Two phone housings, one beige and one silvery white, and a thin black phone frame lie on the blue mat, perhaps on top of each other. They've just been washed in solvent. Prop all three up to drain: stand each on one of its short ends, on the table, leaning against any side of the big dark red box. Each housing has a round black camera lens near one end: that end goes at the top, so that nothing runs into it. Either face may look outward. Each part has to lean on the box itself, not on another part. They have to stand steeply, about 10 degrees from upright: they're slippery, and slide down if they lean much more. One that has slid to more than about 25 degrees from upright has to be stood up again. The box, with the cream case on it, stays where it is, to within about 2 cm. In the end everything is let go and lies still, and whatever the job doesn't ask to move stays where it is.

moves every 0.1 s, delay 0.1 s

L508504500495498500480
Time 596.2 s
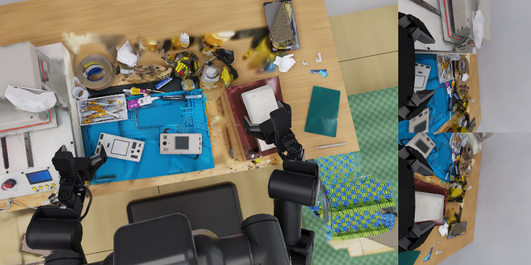C584 R541785302465557574591500542107e556778187 L407787275499558582600499502107e411781160

L515507501489495500480
L522506508493496499484
L511504507496499499495e489503520
L501502503e489501509
L493500502
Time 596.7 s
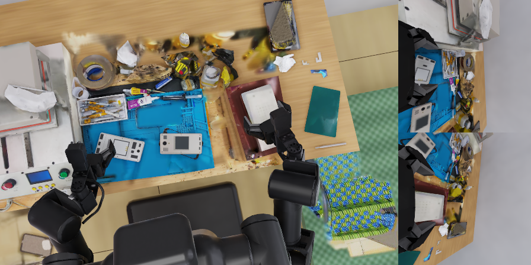C584 R541785302465557574591500542107e556778187 L414790275496566575600498507087e411784170

hold
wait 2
L502502500499505500505
L505504499498511500505
L507508499496519501500
L509510499495525501500e424472501
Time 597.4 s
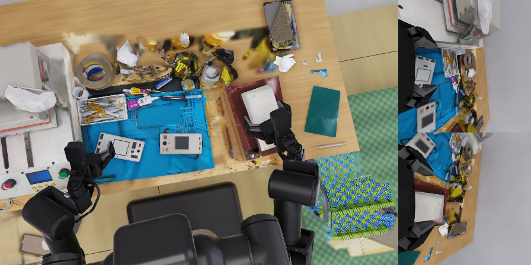C584 R541785302465557574591500542107e556778187 L415792275505568573600498495091e402781171

L509511499495527502500e415460505
L508513497494527504500
L510513496493527505500
L511513498494527505500e448453528
L511513499494527506500e458455532
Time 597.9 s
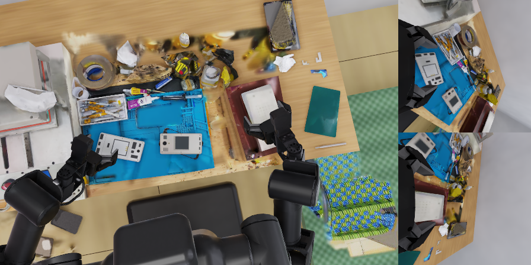C584 R541785302465557574591500542107e556778187 L421797275535575556586498449091e369763177

L509514496493527507500
L511513498494526507500
L511513498494526508500
L512513498495526509500
L511513499495526510500
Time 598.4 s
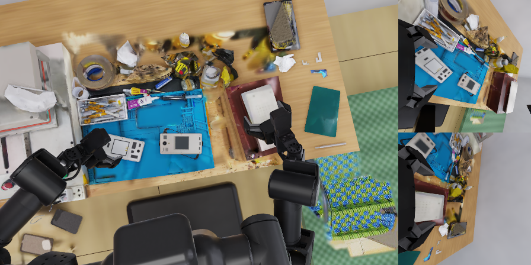C584 R541785302465557574591500542107e556778187 L427803273545585527552499415091e357748195

L512515498495525512500
L513515498496525514500
L513515497497524515500
L511516498498523516500
L511517498499521519500
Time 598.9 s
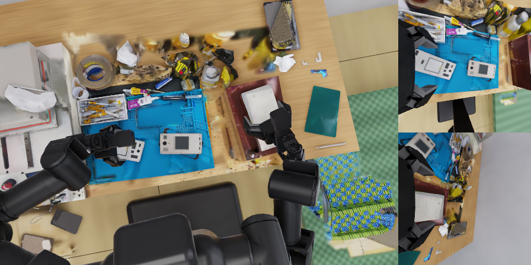C584 R541785302465557574591500542107e556778187 L432811272530595503511500401091e361744215

L510518498500520521500
L510518497501517523500
L507518498503513525500
L506514498503509519500
L503510498502505514500
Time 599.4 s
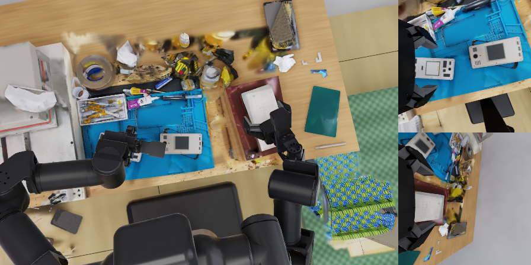C584 R541785302465557574591500542107e556778187 L437819272492600502483501402091e375740237

L500505499501502507500
L501501499
hold
hold
hold
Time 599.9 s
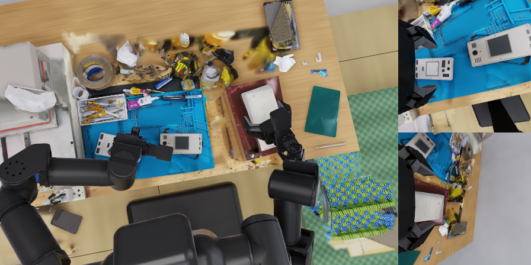C584 R541785302465557574591500542107e556778187 L438821272483599504480500402091e382739242

hold
L498508498
L496516496
L494525494499499501500
L495529495
L498522496
L500514497
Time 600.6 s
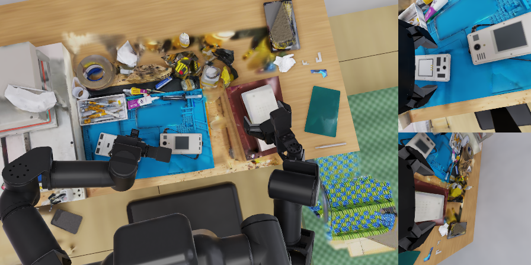C584 R541785302465557574591500542107e556778187 L435830271483598504480500402091e382743240

L501506499
L501503499
hold
hold
L501502500
L501504500
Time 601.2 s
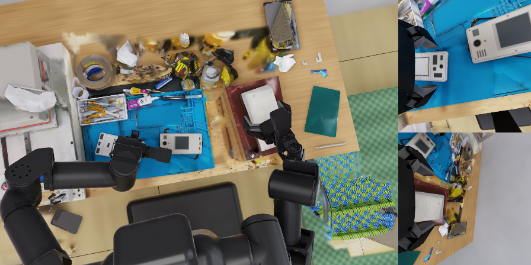C584 R541785302465557574591500542107e556778187 L435832270482598503480500402091e382745239

L501505500
L501505500
L502504499
L502504499
L501504500
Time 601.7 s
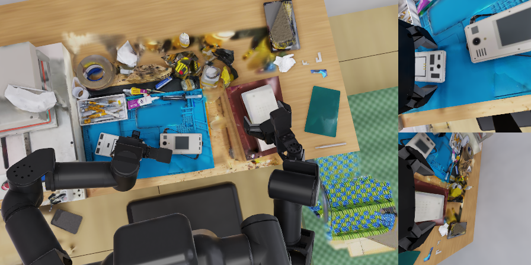C584 R541785302465557574591500542107e556778187 L436834270482598503480500402091e383746239

L500505500
L501505499
L500500500
L500500500
L500499500
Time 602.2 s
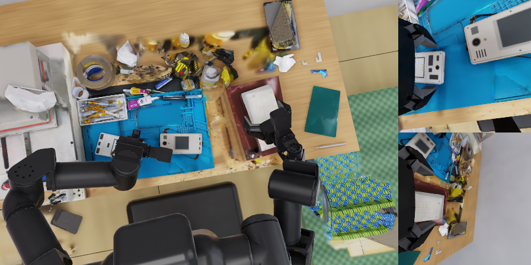C584 R541785302465557574591500542107e556778187 L436835271483598504480500402095e383747239

hold
L500494498
L501490496
L500493498
L499499499
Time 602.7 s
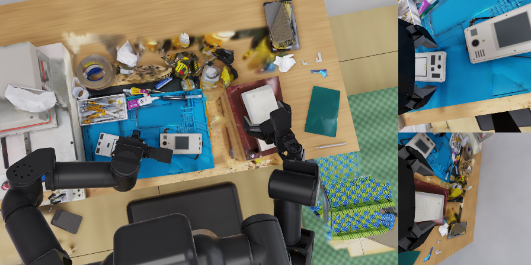C584 R541785302465557574591500542107e556778187 L436833270483598504480500402093e383746240

L499501499
hold
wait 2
L500501499500500500467
L500501499500500500467
L500501499500500500476
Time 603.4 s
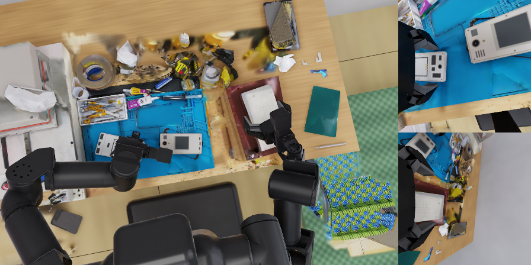C584 R541785302465557574591500542107e556778187 L436833270483598504480500402081e383745240

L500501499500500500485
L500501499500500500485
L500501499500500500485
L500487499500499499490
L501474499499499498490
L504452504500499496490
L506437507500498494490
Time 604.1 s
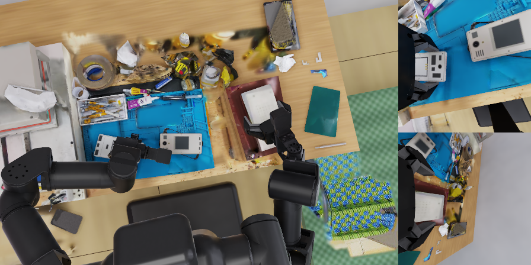C584 R541785302465557574591500542107e556778187 L436826269484599502481499402076e381742240

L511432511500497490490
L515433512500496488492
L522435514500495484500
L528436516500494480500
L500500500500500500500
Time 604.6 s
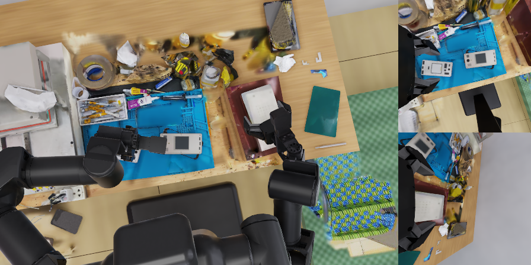C584 R541785302465557574591500542107e556778187 L444794273505600498488499401061e374731240

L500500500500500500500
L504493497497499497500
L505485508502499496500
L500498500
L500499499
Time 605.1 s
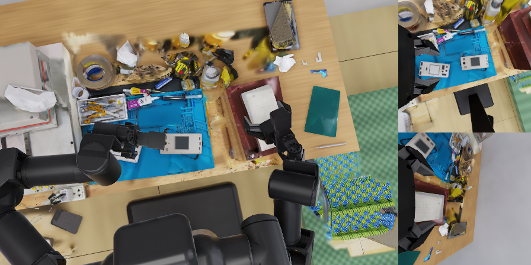C584 R541785302465557574591500542107e556778187 L445791273509600498489499401061e373731239

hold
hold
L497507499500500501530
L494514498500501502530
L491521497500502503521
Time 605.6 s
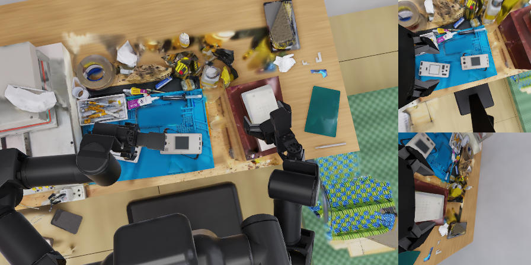C584 R541785302465557574591500542107e556778187 L445793273509600498488499401076e373731239

L490524498501502504506
L489526497500501504500
L489526496500501504500
L489526497500502504500
L489526496500502504500
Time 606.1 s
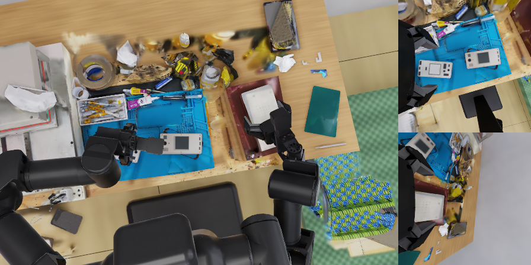C584 R541785302465557574591500542107e556778187 L440805272502600499485500401090e372734237

L489526497501501504500
L490526496501502504500
L490526496500502504500
L490527497500502504500
L491527497500502504500
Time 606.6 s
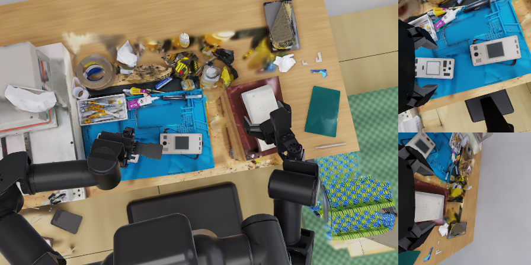C584 R541785302465557574591500542107e556778187 L435818271496600501482500402090e373738236

L492527496500501503500
L493526497501501503500
L493527497500501503500
L496519498
L497512499
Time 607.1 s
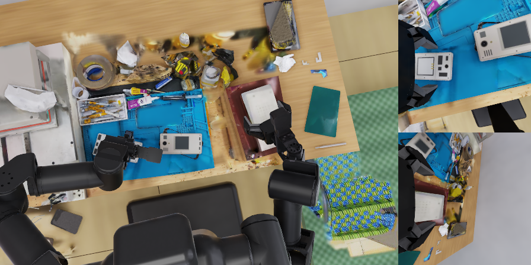C584 R541785302465557574591500542107e556778187 L431831269490600502480500402090e374742235

L500505501
hold
hold
hold
hold
L500500500501501500471
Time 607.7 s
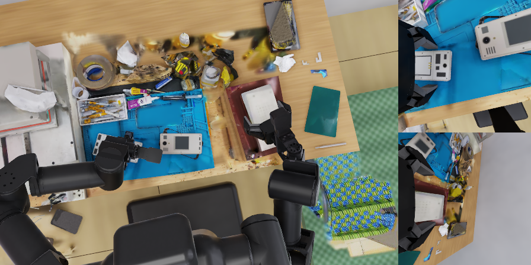C584 R541785302465557574591500542107e556778187 L431833269490599501480499402090e375743234

L500500500501501500471
L500500499500500500478
L499500500500500500484
L499500500500500500484
L499500500500500500484
L500496500
L500491500
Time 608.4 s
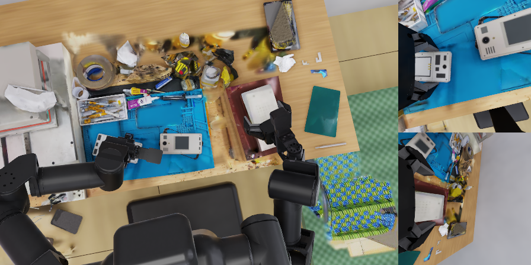C584 R541785302465557574591500542107e556778187 L431833269490599503479500402077e374743234

L500479500499499499490
L500469501
L503450505500499496490
L506436506500498493490
L511431511501496490490
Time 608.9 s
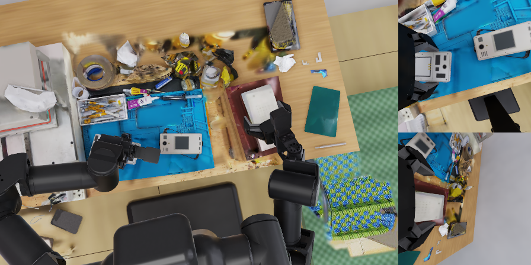C584 R541785302465557574591500542107e556778187 L432818268494600499481498402077e371737235

L517432512500496487490
L525434514499494483490
L530437517500493479490
L537447518500492475490
L540455519499491473490
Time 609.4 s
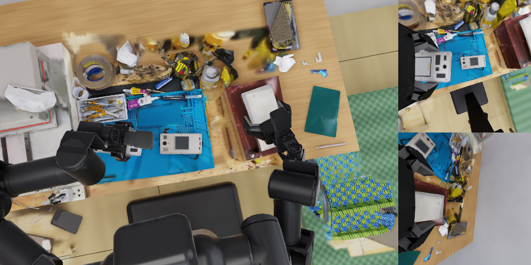C584 R541785302465557574591500542107e556778187 L444786274523597497490500400077e367732232

L544465521499490473490
L546472522500490472490
L550486522501491472490
L552495524501491472490
L554511523500491474490e540556483
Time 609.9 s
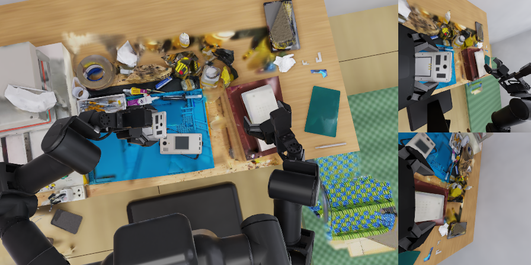C584 R541785302465557574591500542107e556778187 L468772285566575506507502400077e376750229

L554522524501492475490e544554479
L553534521501493478490
L549539521501494482490
L550541519501495484490
L551541519501495485490
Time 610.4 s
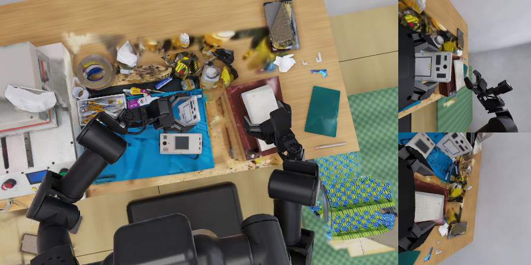C584 R541785302465557574591500542107e556778187 L495784298588543519520502402077e397771221

L553538518501496487490
L555535519501496489490
L543524513500498493490e534496515
L530516507500499496490e519492516
L512506507
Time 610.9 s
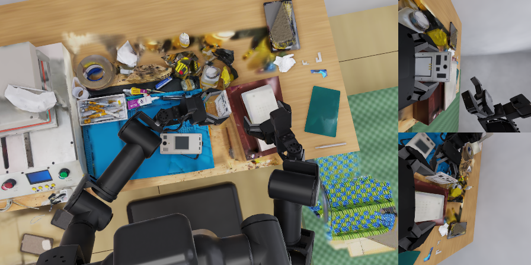C584 R541785302465557574591500542107e556778187 L519800307593524526527500404077e417776222

L506501501
L500498501
L500498501
L500498501
L500498501
L500498501
L500498501
hold
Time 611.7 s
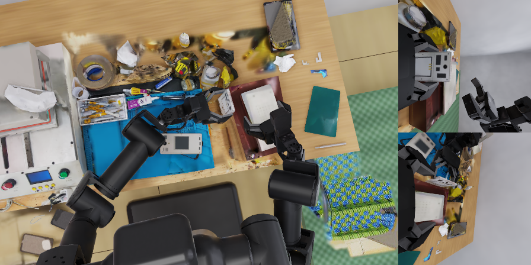C584 R541785302465557574591500542107e556778187 L521801308594523526527500404077e419775225

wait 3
L502500500
L503501500
L505501499
L505501499e494494509
L503503500e492493510
L499506500
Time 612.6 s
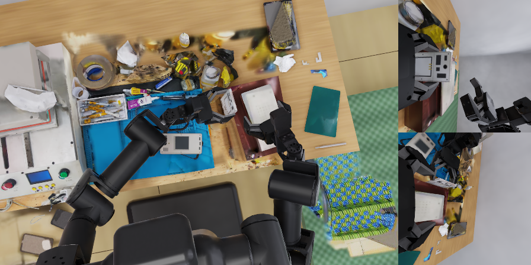C584 R541785302465557574591500542107e556778187 L523801308594522527527500404077e419774226

L500507500
L500506500
L500505499e496496506
L501505499e495495507
L499507500
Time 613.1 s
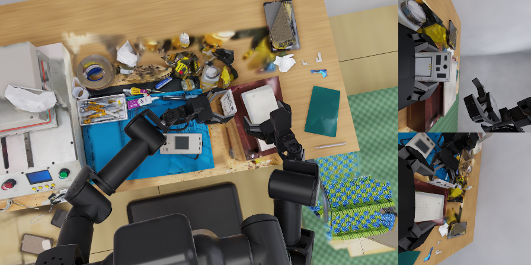C584 R541785302465557574591500542107e556778187 L523803308594523527527500404077e418773228

L500507500
L500506499
L500500500500500500490
hold
hold
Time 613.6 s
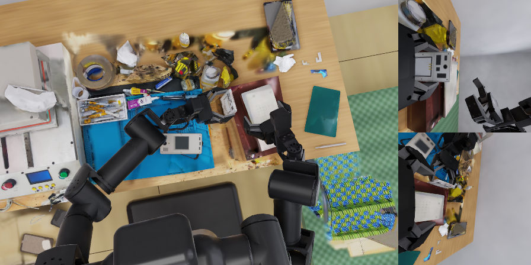C584 R541785302465557574591500542107e556778187 L523804308594522527527501404077e418772229

hold
L500501500500500500514
L500501500500500500509
L500501500500500500507
hold
hold
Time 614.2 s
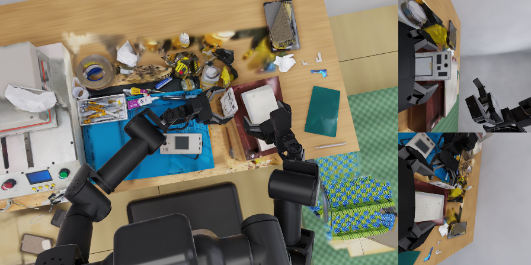C584 R541785302465557574591500542107e556778187 L523804308594522527527501404085e417772229

hold
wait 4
L488496495498499499500
L477491490497499499500
L464486478488494494500
L459480467479490489500
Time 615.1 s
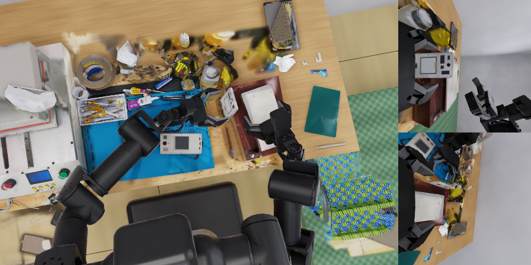C584 R541785302465557574591500542107e556778187 L517801305594521528529495405085e411773225

L465482461475489487500
L475483464475488485500
L481485465475487485500
L482489465474487486500
L482492467472490492500
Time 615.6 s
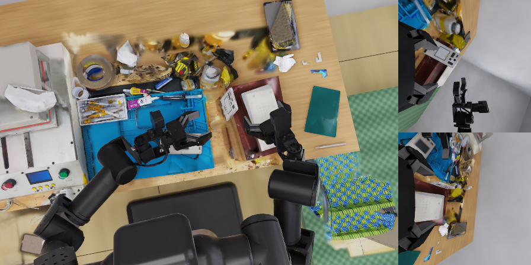C584 R541785302465557574591500542107e556778187 L502793288590514540541447426085e395779204

L480497469470493498500
L479498477471500504500
L479503481471507508500
L479503492474511510500
L480505498476514511500
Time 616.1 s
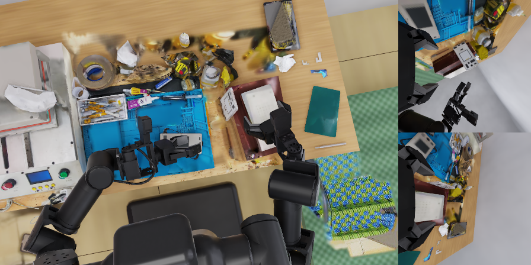C584 R541785302465557574591500542107e556778187 L493793274588538527546418467085e390777200

L482507502477516511500
L484509503477517510500
L484512503475517510500
L483514504474516511500
L481518505474505512500
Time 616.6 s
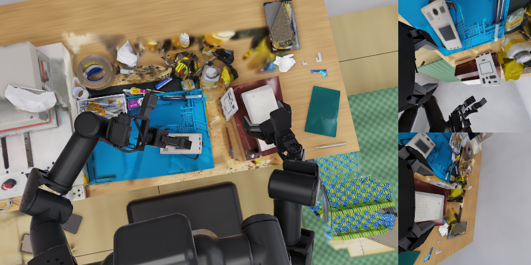C584 R541785302465557574591500542107e556778187 L484797272581554478553416491085e390765227

L480522506474495514500
L481525501477485514500
L484522501483478514500
L487517497487475513500
L491514495490474513500
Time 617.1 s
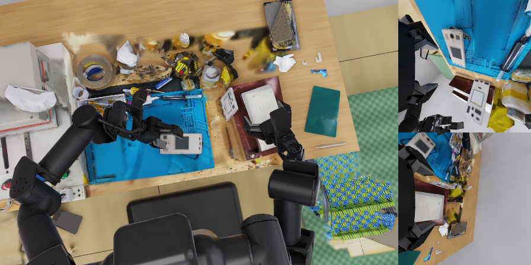C584 R541785302465557574591500542107e556778187 L476807276575560474566434537085e386758232

L493511495492474513500
L494510495493474514500e487516463
L496508495493474514500e498520468
L498507495492473513500
L497507497492474516500
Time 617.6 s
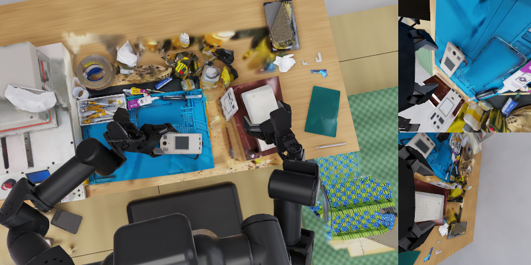C584 R541785302465557574591500542107e556778187 L472814276563578501551458575085e378763217

L499507496492476516500
L502507495491477516500
L501508495489477517500
L502506497488478518500
L500507499488479519500
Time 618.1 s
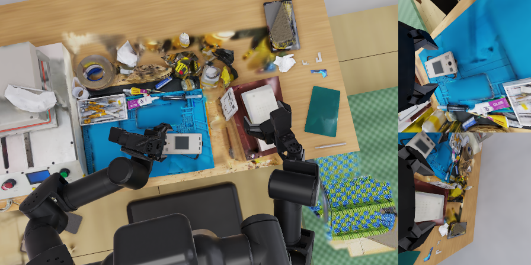C584 R541785302465557574591500542107e556778187 L469818276532595508518486597085e390768221

L500506500491486515500
L500504501494492510500
L498502501497496505500e507486519
Le500490511
L498498502
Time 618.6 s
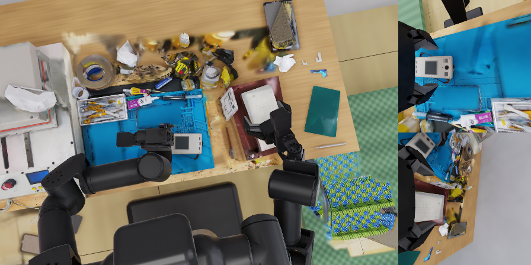C584 R541785302465557574591500542107e556778187 L469821275513599500500500600085e403764235

hold
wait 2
L503508499499500500506
L507515499499500500506
L508523498
L507527498e508507496
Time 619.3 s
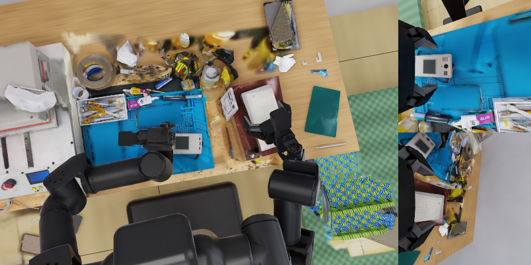C584 R541785302465557574591500542107e556778187 L470824276512599501500499600090e404765235

L504522498e504502499
L501512499
L500505500
L501502499
hold
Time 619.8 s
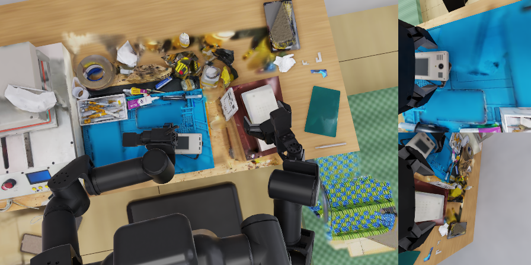C584 R541785302465557574591500542107e556778187 L471832276512599500500500600090e406766233

hold
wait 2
L500500499500500500466
L500500499500500500466
L500500499500500500474
L500500499500500500484
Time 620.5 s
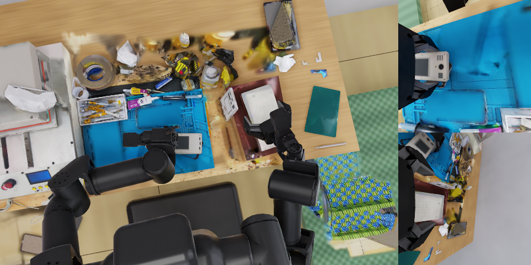C584 R541785302465557574591500542107e556778187 L471832276512599500500500600073e406766234

L500501499500500500484
L500501500500500500484
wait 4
L499496500
L499491500
L501482500500505502490
L502475501501511504490
L505472503502519506490
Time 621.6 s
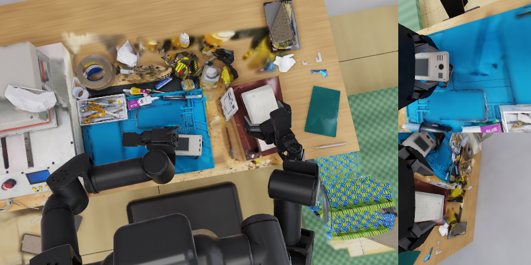C584 R541785302465557574591500542107e556778187 L471827275511599498504501600073e405763236

L508472502503526506490e497461532
L509476501503528506490e498459530
L507479504504528507490
L508484501504528507490
L509486500504527506490
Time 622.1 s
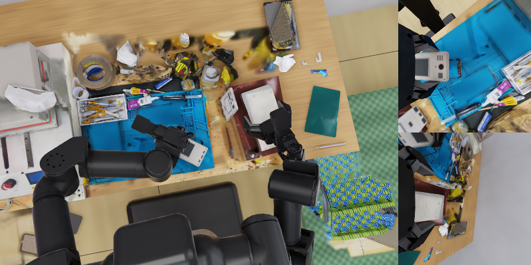C584 R541785302465557574591500542107e556778187 L476817274500600500548500588073e405748249

L509488500505527505490
L509489500505528505490e504468515
L509490500505528504490e504468514
L508489502506528504490
L508492501506527503490
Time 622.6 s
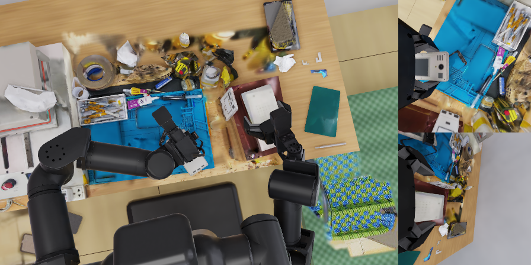C584 R541785302465557574591500542107e556778187 L481812273494599509584500554073e406735255

L510492500506527503490
L509492500506527502490
L510492500507527502490
L510493500507527501490
L511493499507528501490
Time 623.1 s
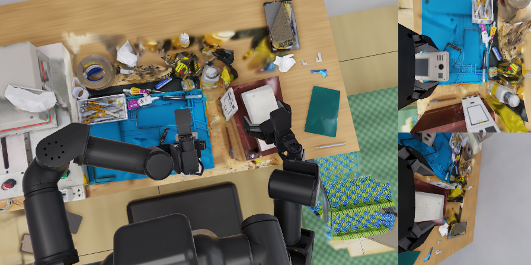C584 R541785302465557574591500542107e556778187 L487809273499598522600499507073e407726258

L510493500508527500490e497493501
L511493499508526499490e494498499
L512494497508525497490
L514493497508526497490
L512494498509526497490e492499498
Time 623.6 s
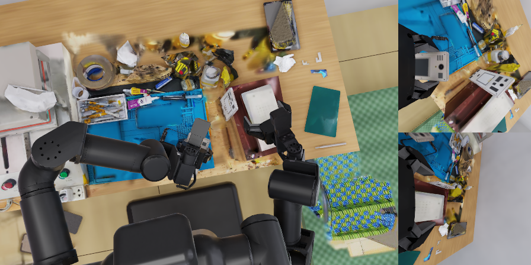C584 R541785302465557574591500542107e556778187 L494806271516594532591499458073e406721258

L514493498510526495490e489505497
L516494494508524492490
L517493494509524491490
L516494494511522489490e484510494
L517495493511520487490e481519491
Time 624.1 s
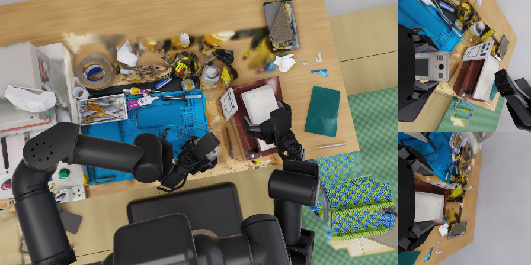C584 R541785302465557574591500542107e556778187 L502802270544583535562500422073e402722257

L521497487510516482490
L524497487511512479490
L525502484510509478490
L528503486509508477490
L538509491508509477490e508555478
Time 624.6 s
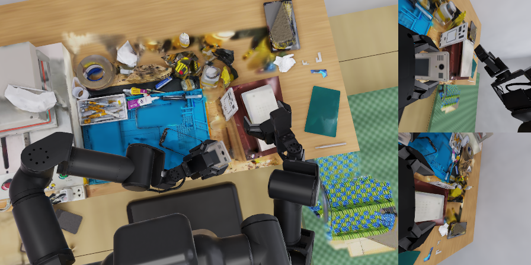C584 R541785302465557574591500542107e556778187 L516799265578552535540501408073e396736251

L546513496507510478490e523560475
L540512500503507486490
L529510505501504494490
L515502506501502497490
L505500503e502508495
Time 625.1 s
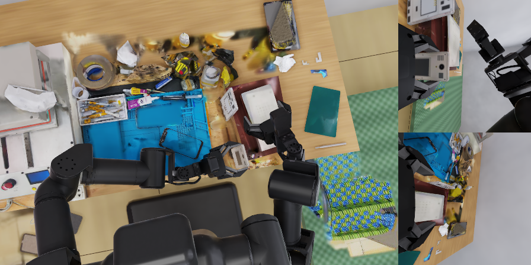C584 R541785302465557574591500542107e556778187 L533804264593528526527500404073e404755244

Le498505495
L500498501
L500497500
L501498500
L501498500
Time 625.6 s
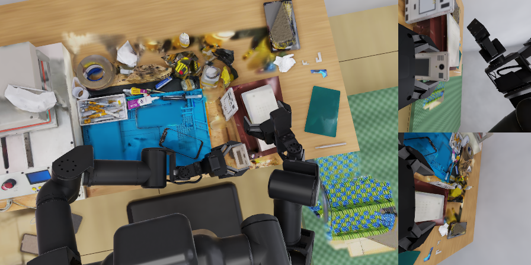C584 R541785302465557574591500542107e556778187 L534805264593527526527500404073e405756243

L501498501
L501498501
L500498501
L500498500
L501497500
L502499501
L503500501
L502501501
L502502500
L501503500e499510491
L501503499e498511490
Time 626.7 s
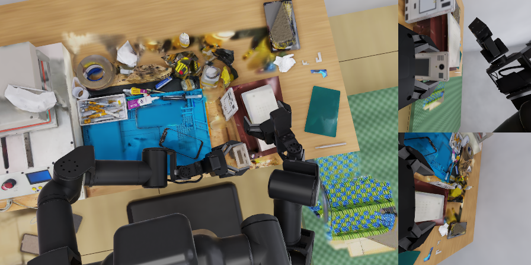C584 R541785302465557574591500542107e556778187 L534806264593527526527500404073e405757242

L500504501
L500505501
L500500500
L500500500
hold
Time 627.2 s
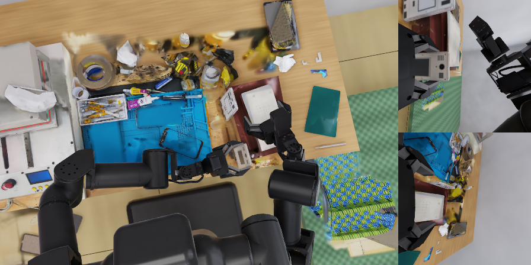C584 R541785302465557574591500542107e556778187 L535806264593526526527500404073e405760240

hold
L499500501500500499514
L499500501500500499509
L500500501500500500507
L500500500
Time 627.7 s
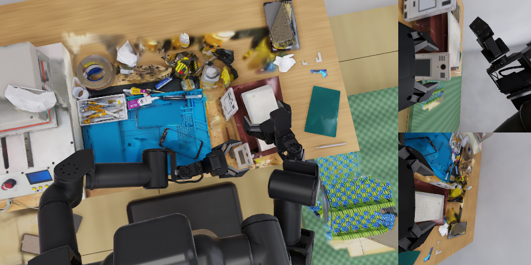C584 R541785302465557574591500542107e556778187 L535806265593526526527499404081e405760240

hold
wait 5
L489496497500501501500
L477494495500501502500
L460497498498505510500
L449500499496509517500
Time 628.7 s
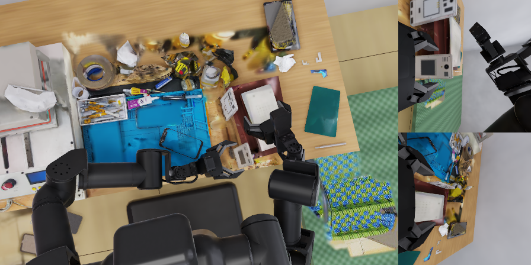C584 R541785302465557574591500542107e556778187 L528806263593530523524499403082e399756241

L451500508498510521500e467461510
L459504510498511522500e481464511
L468504512498511521500
L470505514500511522500
L472508513502511522500
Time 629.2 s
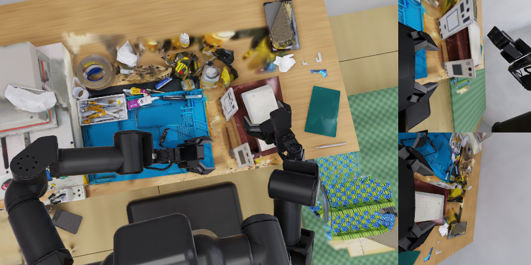C584 R541785302465557574591500542107e556778187 L507809265577564503505498400082e389738247

L473510513502511522500
L475511512502511523500
L478511512503512523500e526480515
L481511510504512522500e530487512
L485511509505511521500
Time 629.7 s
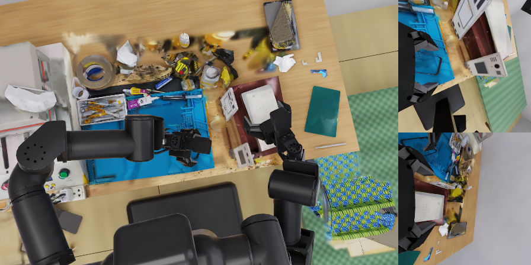C584 R541785302465557574591500542107e556778187 L493815270544590492484499401082e400724256

L488512507506511522500
L489514506507512522500
L494511504506509516500e525516501
L497509502504506511500
L502506495500502504500
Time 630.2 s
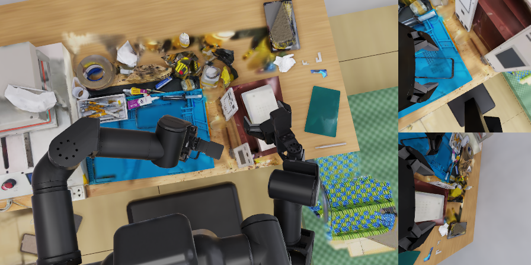C584 R541785302465557574591500542107e556778187 L487821274509600498466501406082e416722260

L505502494
L502500499
hold
hold
L502508499500500500506
L503516498500499500506
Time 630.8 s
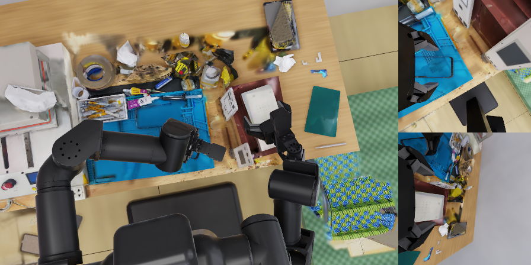C584 R541785302465557574591500542107e556778187 L488822273507600498465500406082e417728258

L503524496
L503527496
L502521496
L501513496
L500505499
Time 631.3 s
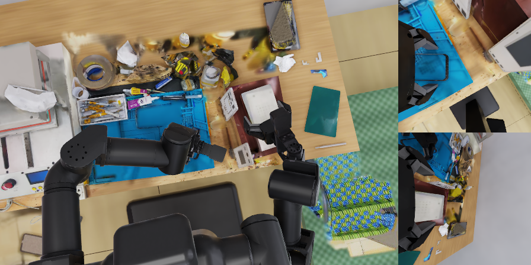C584 R541785302465557574591500542107e556778187 L489832273507600498466500406087e418738255

L500502499
hold
hold
L500501499500500500469
L500501499500500500469
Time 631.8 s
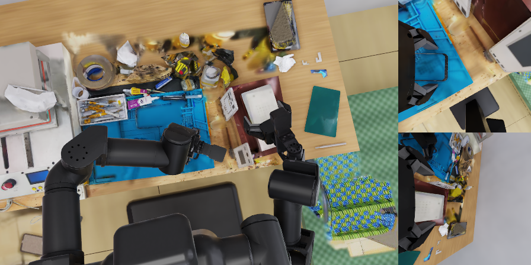C584 R541785302465557574591500542107e556778187 L489833273507600498466500406083e418739255

L500500500500500500477
L500500500
hold
hold
L501500500500500500514
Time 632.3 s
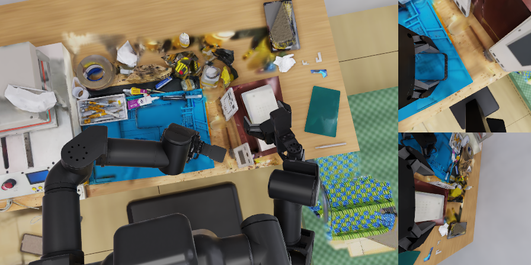C584 R541785302465557574591500542107e556778187 L489833272507600498466500406072e418739255

hold
L501500500500500500496
L500500500500500500490
L500500500500500500491
hold
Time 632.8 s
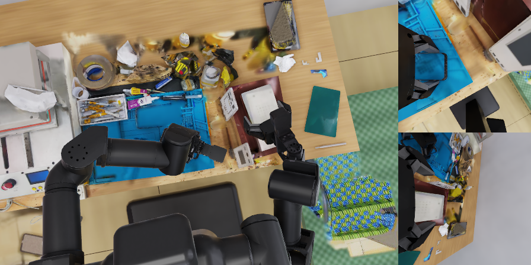C584 R541785302465557574591500542107e556778187 L489833272506600498465500406073e418739255

hold
hold
L500495500
L500491500
L502480501499499497500
L502472502498497494500
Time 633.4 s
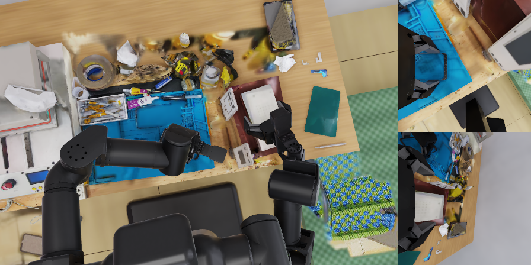C584 R541785302465557574591500542107e556778187 L489831272507600497466500406072e416739255

L508462505497494487500e470503495
L514457506495491480500e463511489
L518465505494489477500
L519472507495489476500
L519479506495489476500
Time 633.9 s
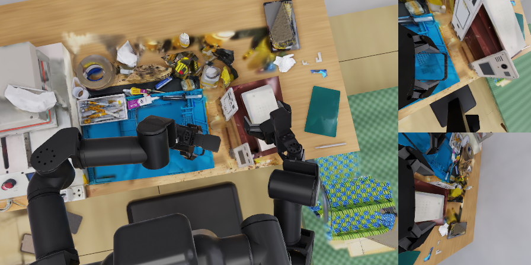C584 R541785302465557574591500542107e556778187 L495813274536593493478501402072e402742251

L518483506496489477500
L518485505497490476500
L517486505498490476500
L515488506498489477500
L516488505499489476500
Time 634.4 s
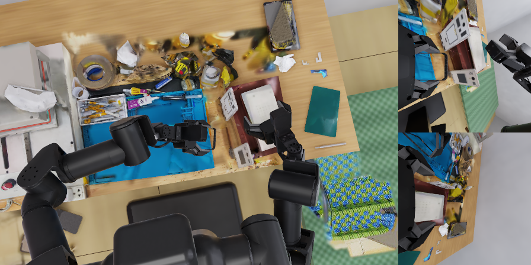C584 R541785302465557574591500542107e556778187 L504804278573569499497501400072e392755238

L515490506500489476500e497532464
L513493505500489477500e502532464
L515496506501489477500
L515498507502489477500
L529505510503490479500
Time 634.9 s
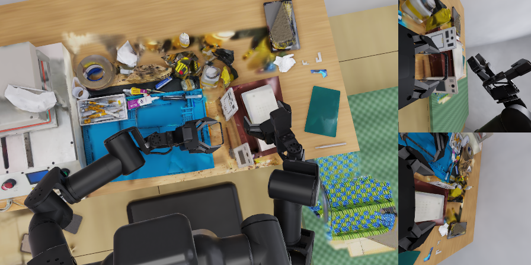C584 R541785302465557574591500542107e556778187 L513798281594531516516501401072e394769223

L541510513503490480500
L537511510501494487500
L526512507499497495500
L512506505
L504502501
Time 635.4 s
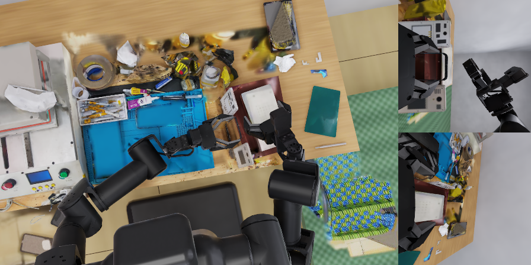C584 R541785302465557574591500542107e556778187 L528801286596508527527500404072e411778218

hold
hold
hold
L502501501
L503502501
L503503501
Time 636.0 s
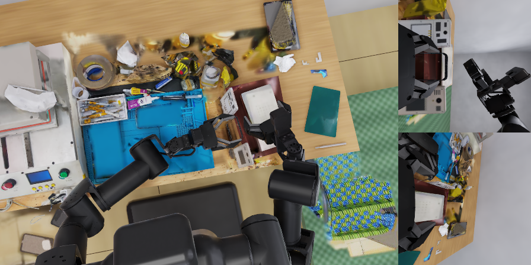C584 R541785302465557574591500542107e556778187 L528802287596508527527500404072e412778218

L501504500
L501505499
L501505499e500497505
L501505499e499497506
L500505501
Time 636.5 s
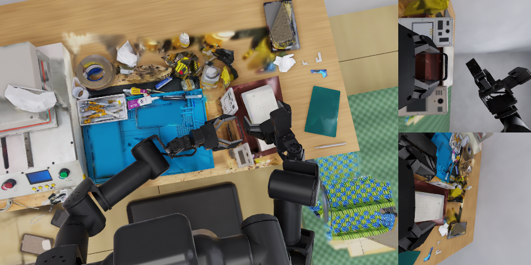C584 R541785302465557574591500542107e556778187 L529804286596508527527499404072e413778219

L499507501
L500500500500500500500
L500500500
hold
hold
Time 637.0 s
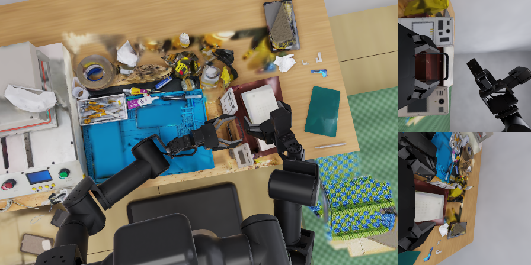C584 R541785302465557574591500542107e556778187 L529804287596507527527500404072e414777220

L500500500500500500509
L500500500500500500509
L500500500500500500507
hold
hold
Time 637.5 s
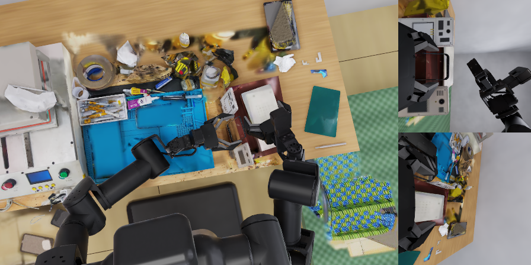C584 R541785302465557574591500542107e556778187 L529805287596507527527500404080e413777219

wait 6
L493497498
L486494496
L471487492
L461480489
L457474489
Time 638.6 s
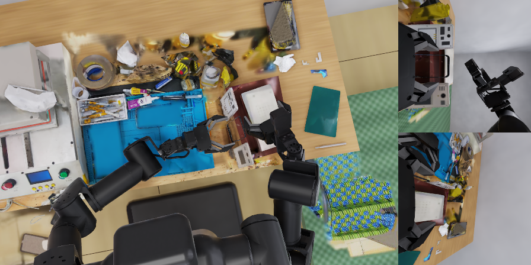C584 R541785302465557574591500542107e556778187 L521801284596508527527500404080e405776217

L460471488
L471476491
L481482495
L491490498
L496495501
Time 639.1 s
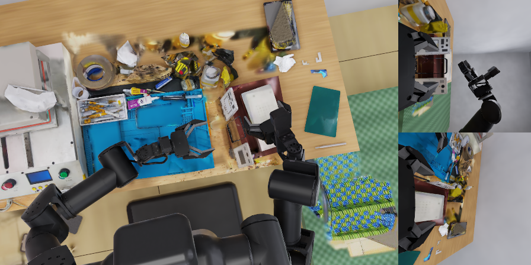C584 R541785302465557574591500542107e556778187 L506791280596507527527500404080e388772212

L500498501
hold
hold
hold
hold
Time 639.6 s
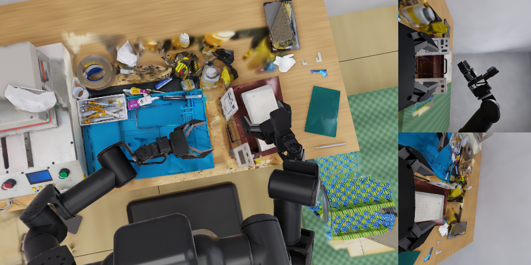C584 R541785302465557574591500542107e556778187 L506791280596507527527500404080e387772212

hold
hold
hold
hold
hold
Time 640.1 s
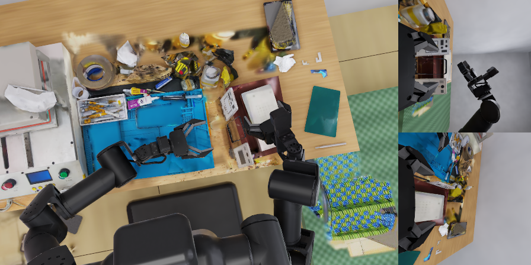C584 R541785302465557574591500542107e556778187 L506790280596507527527500404080e387772212

hold
hold
hold
hold
hold
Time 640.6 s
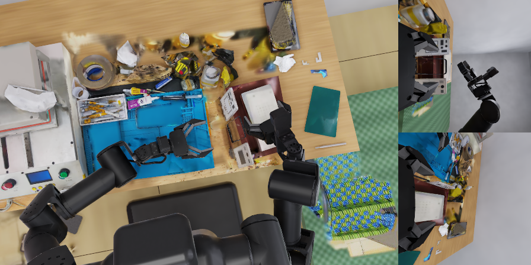C584 R541785302465557574591500542107e556778187 L506790280596507527527500404080e387772212

done
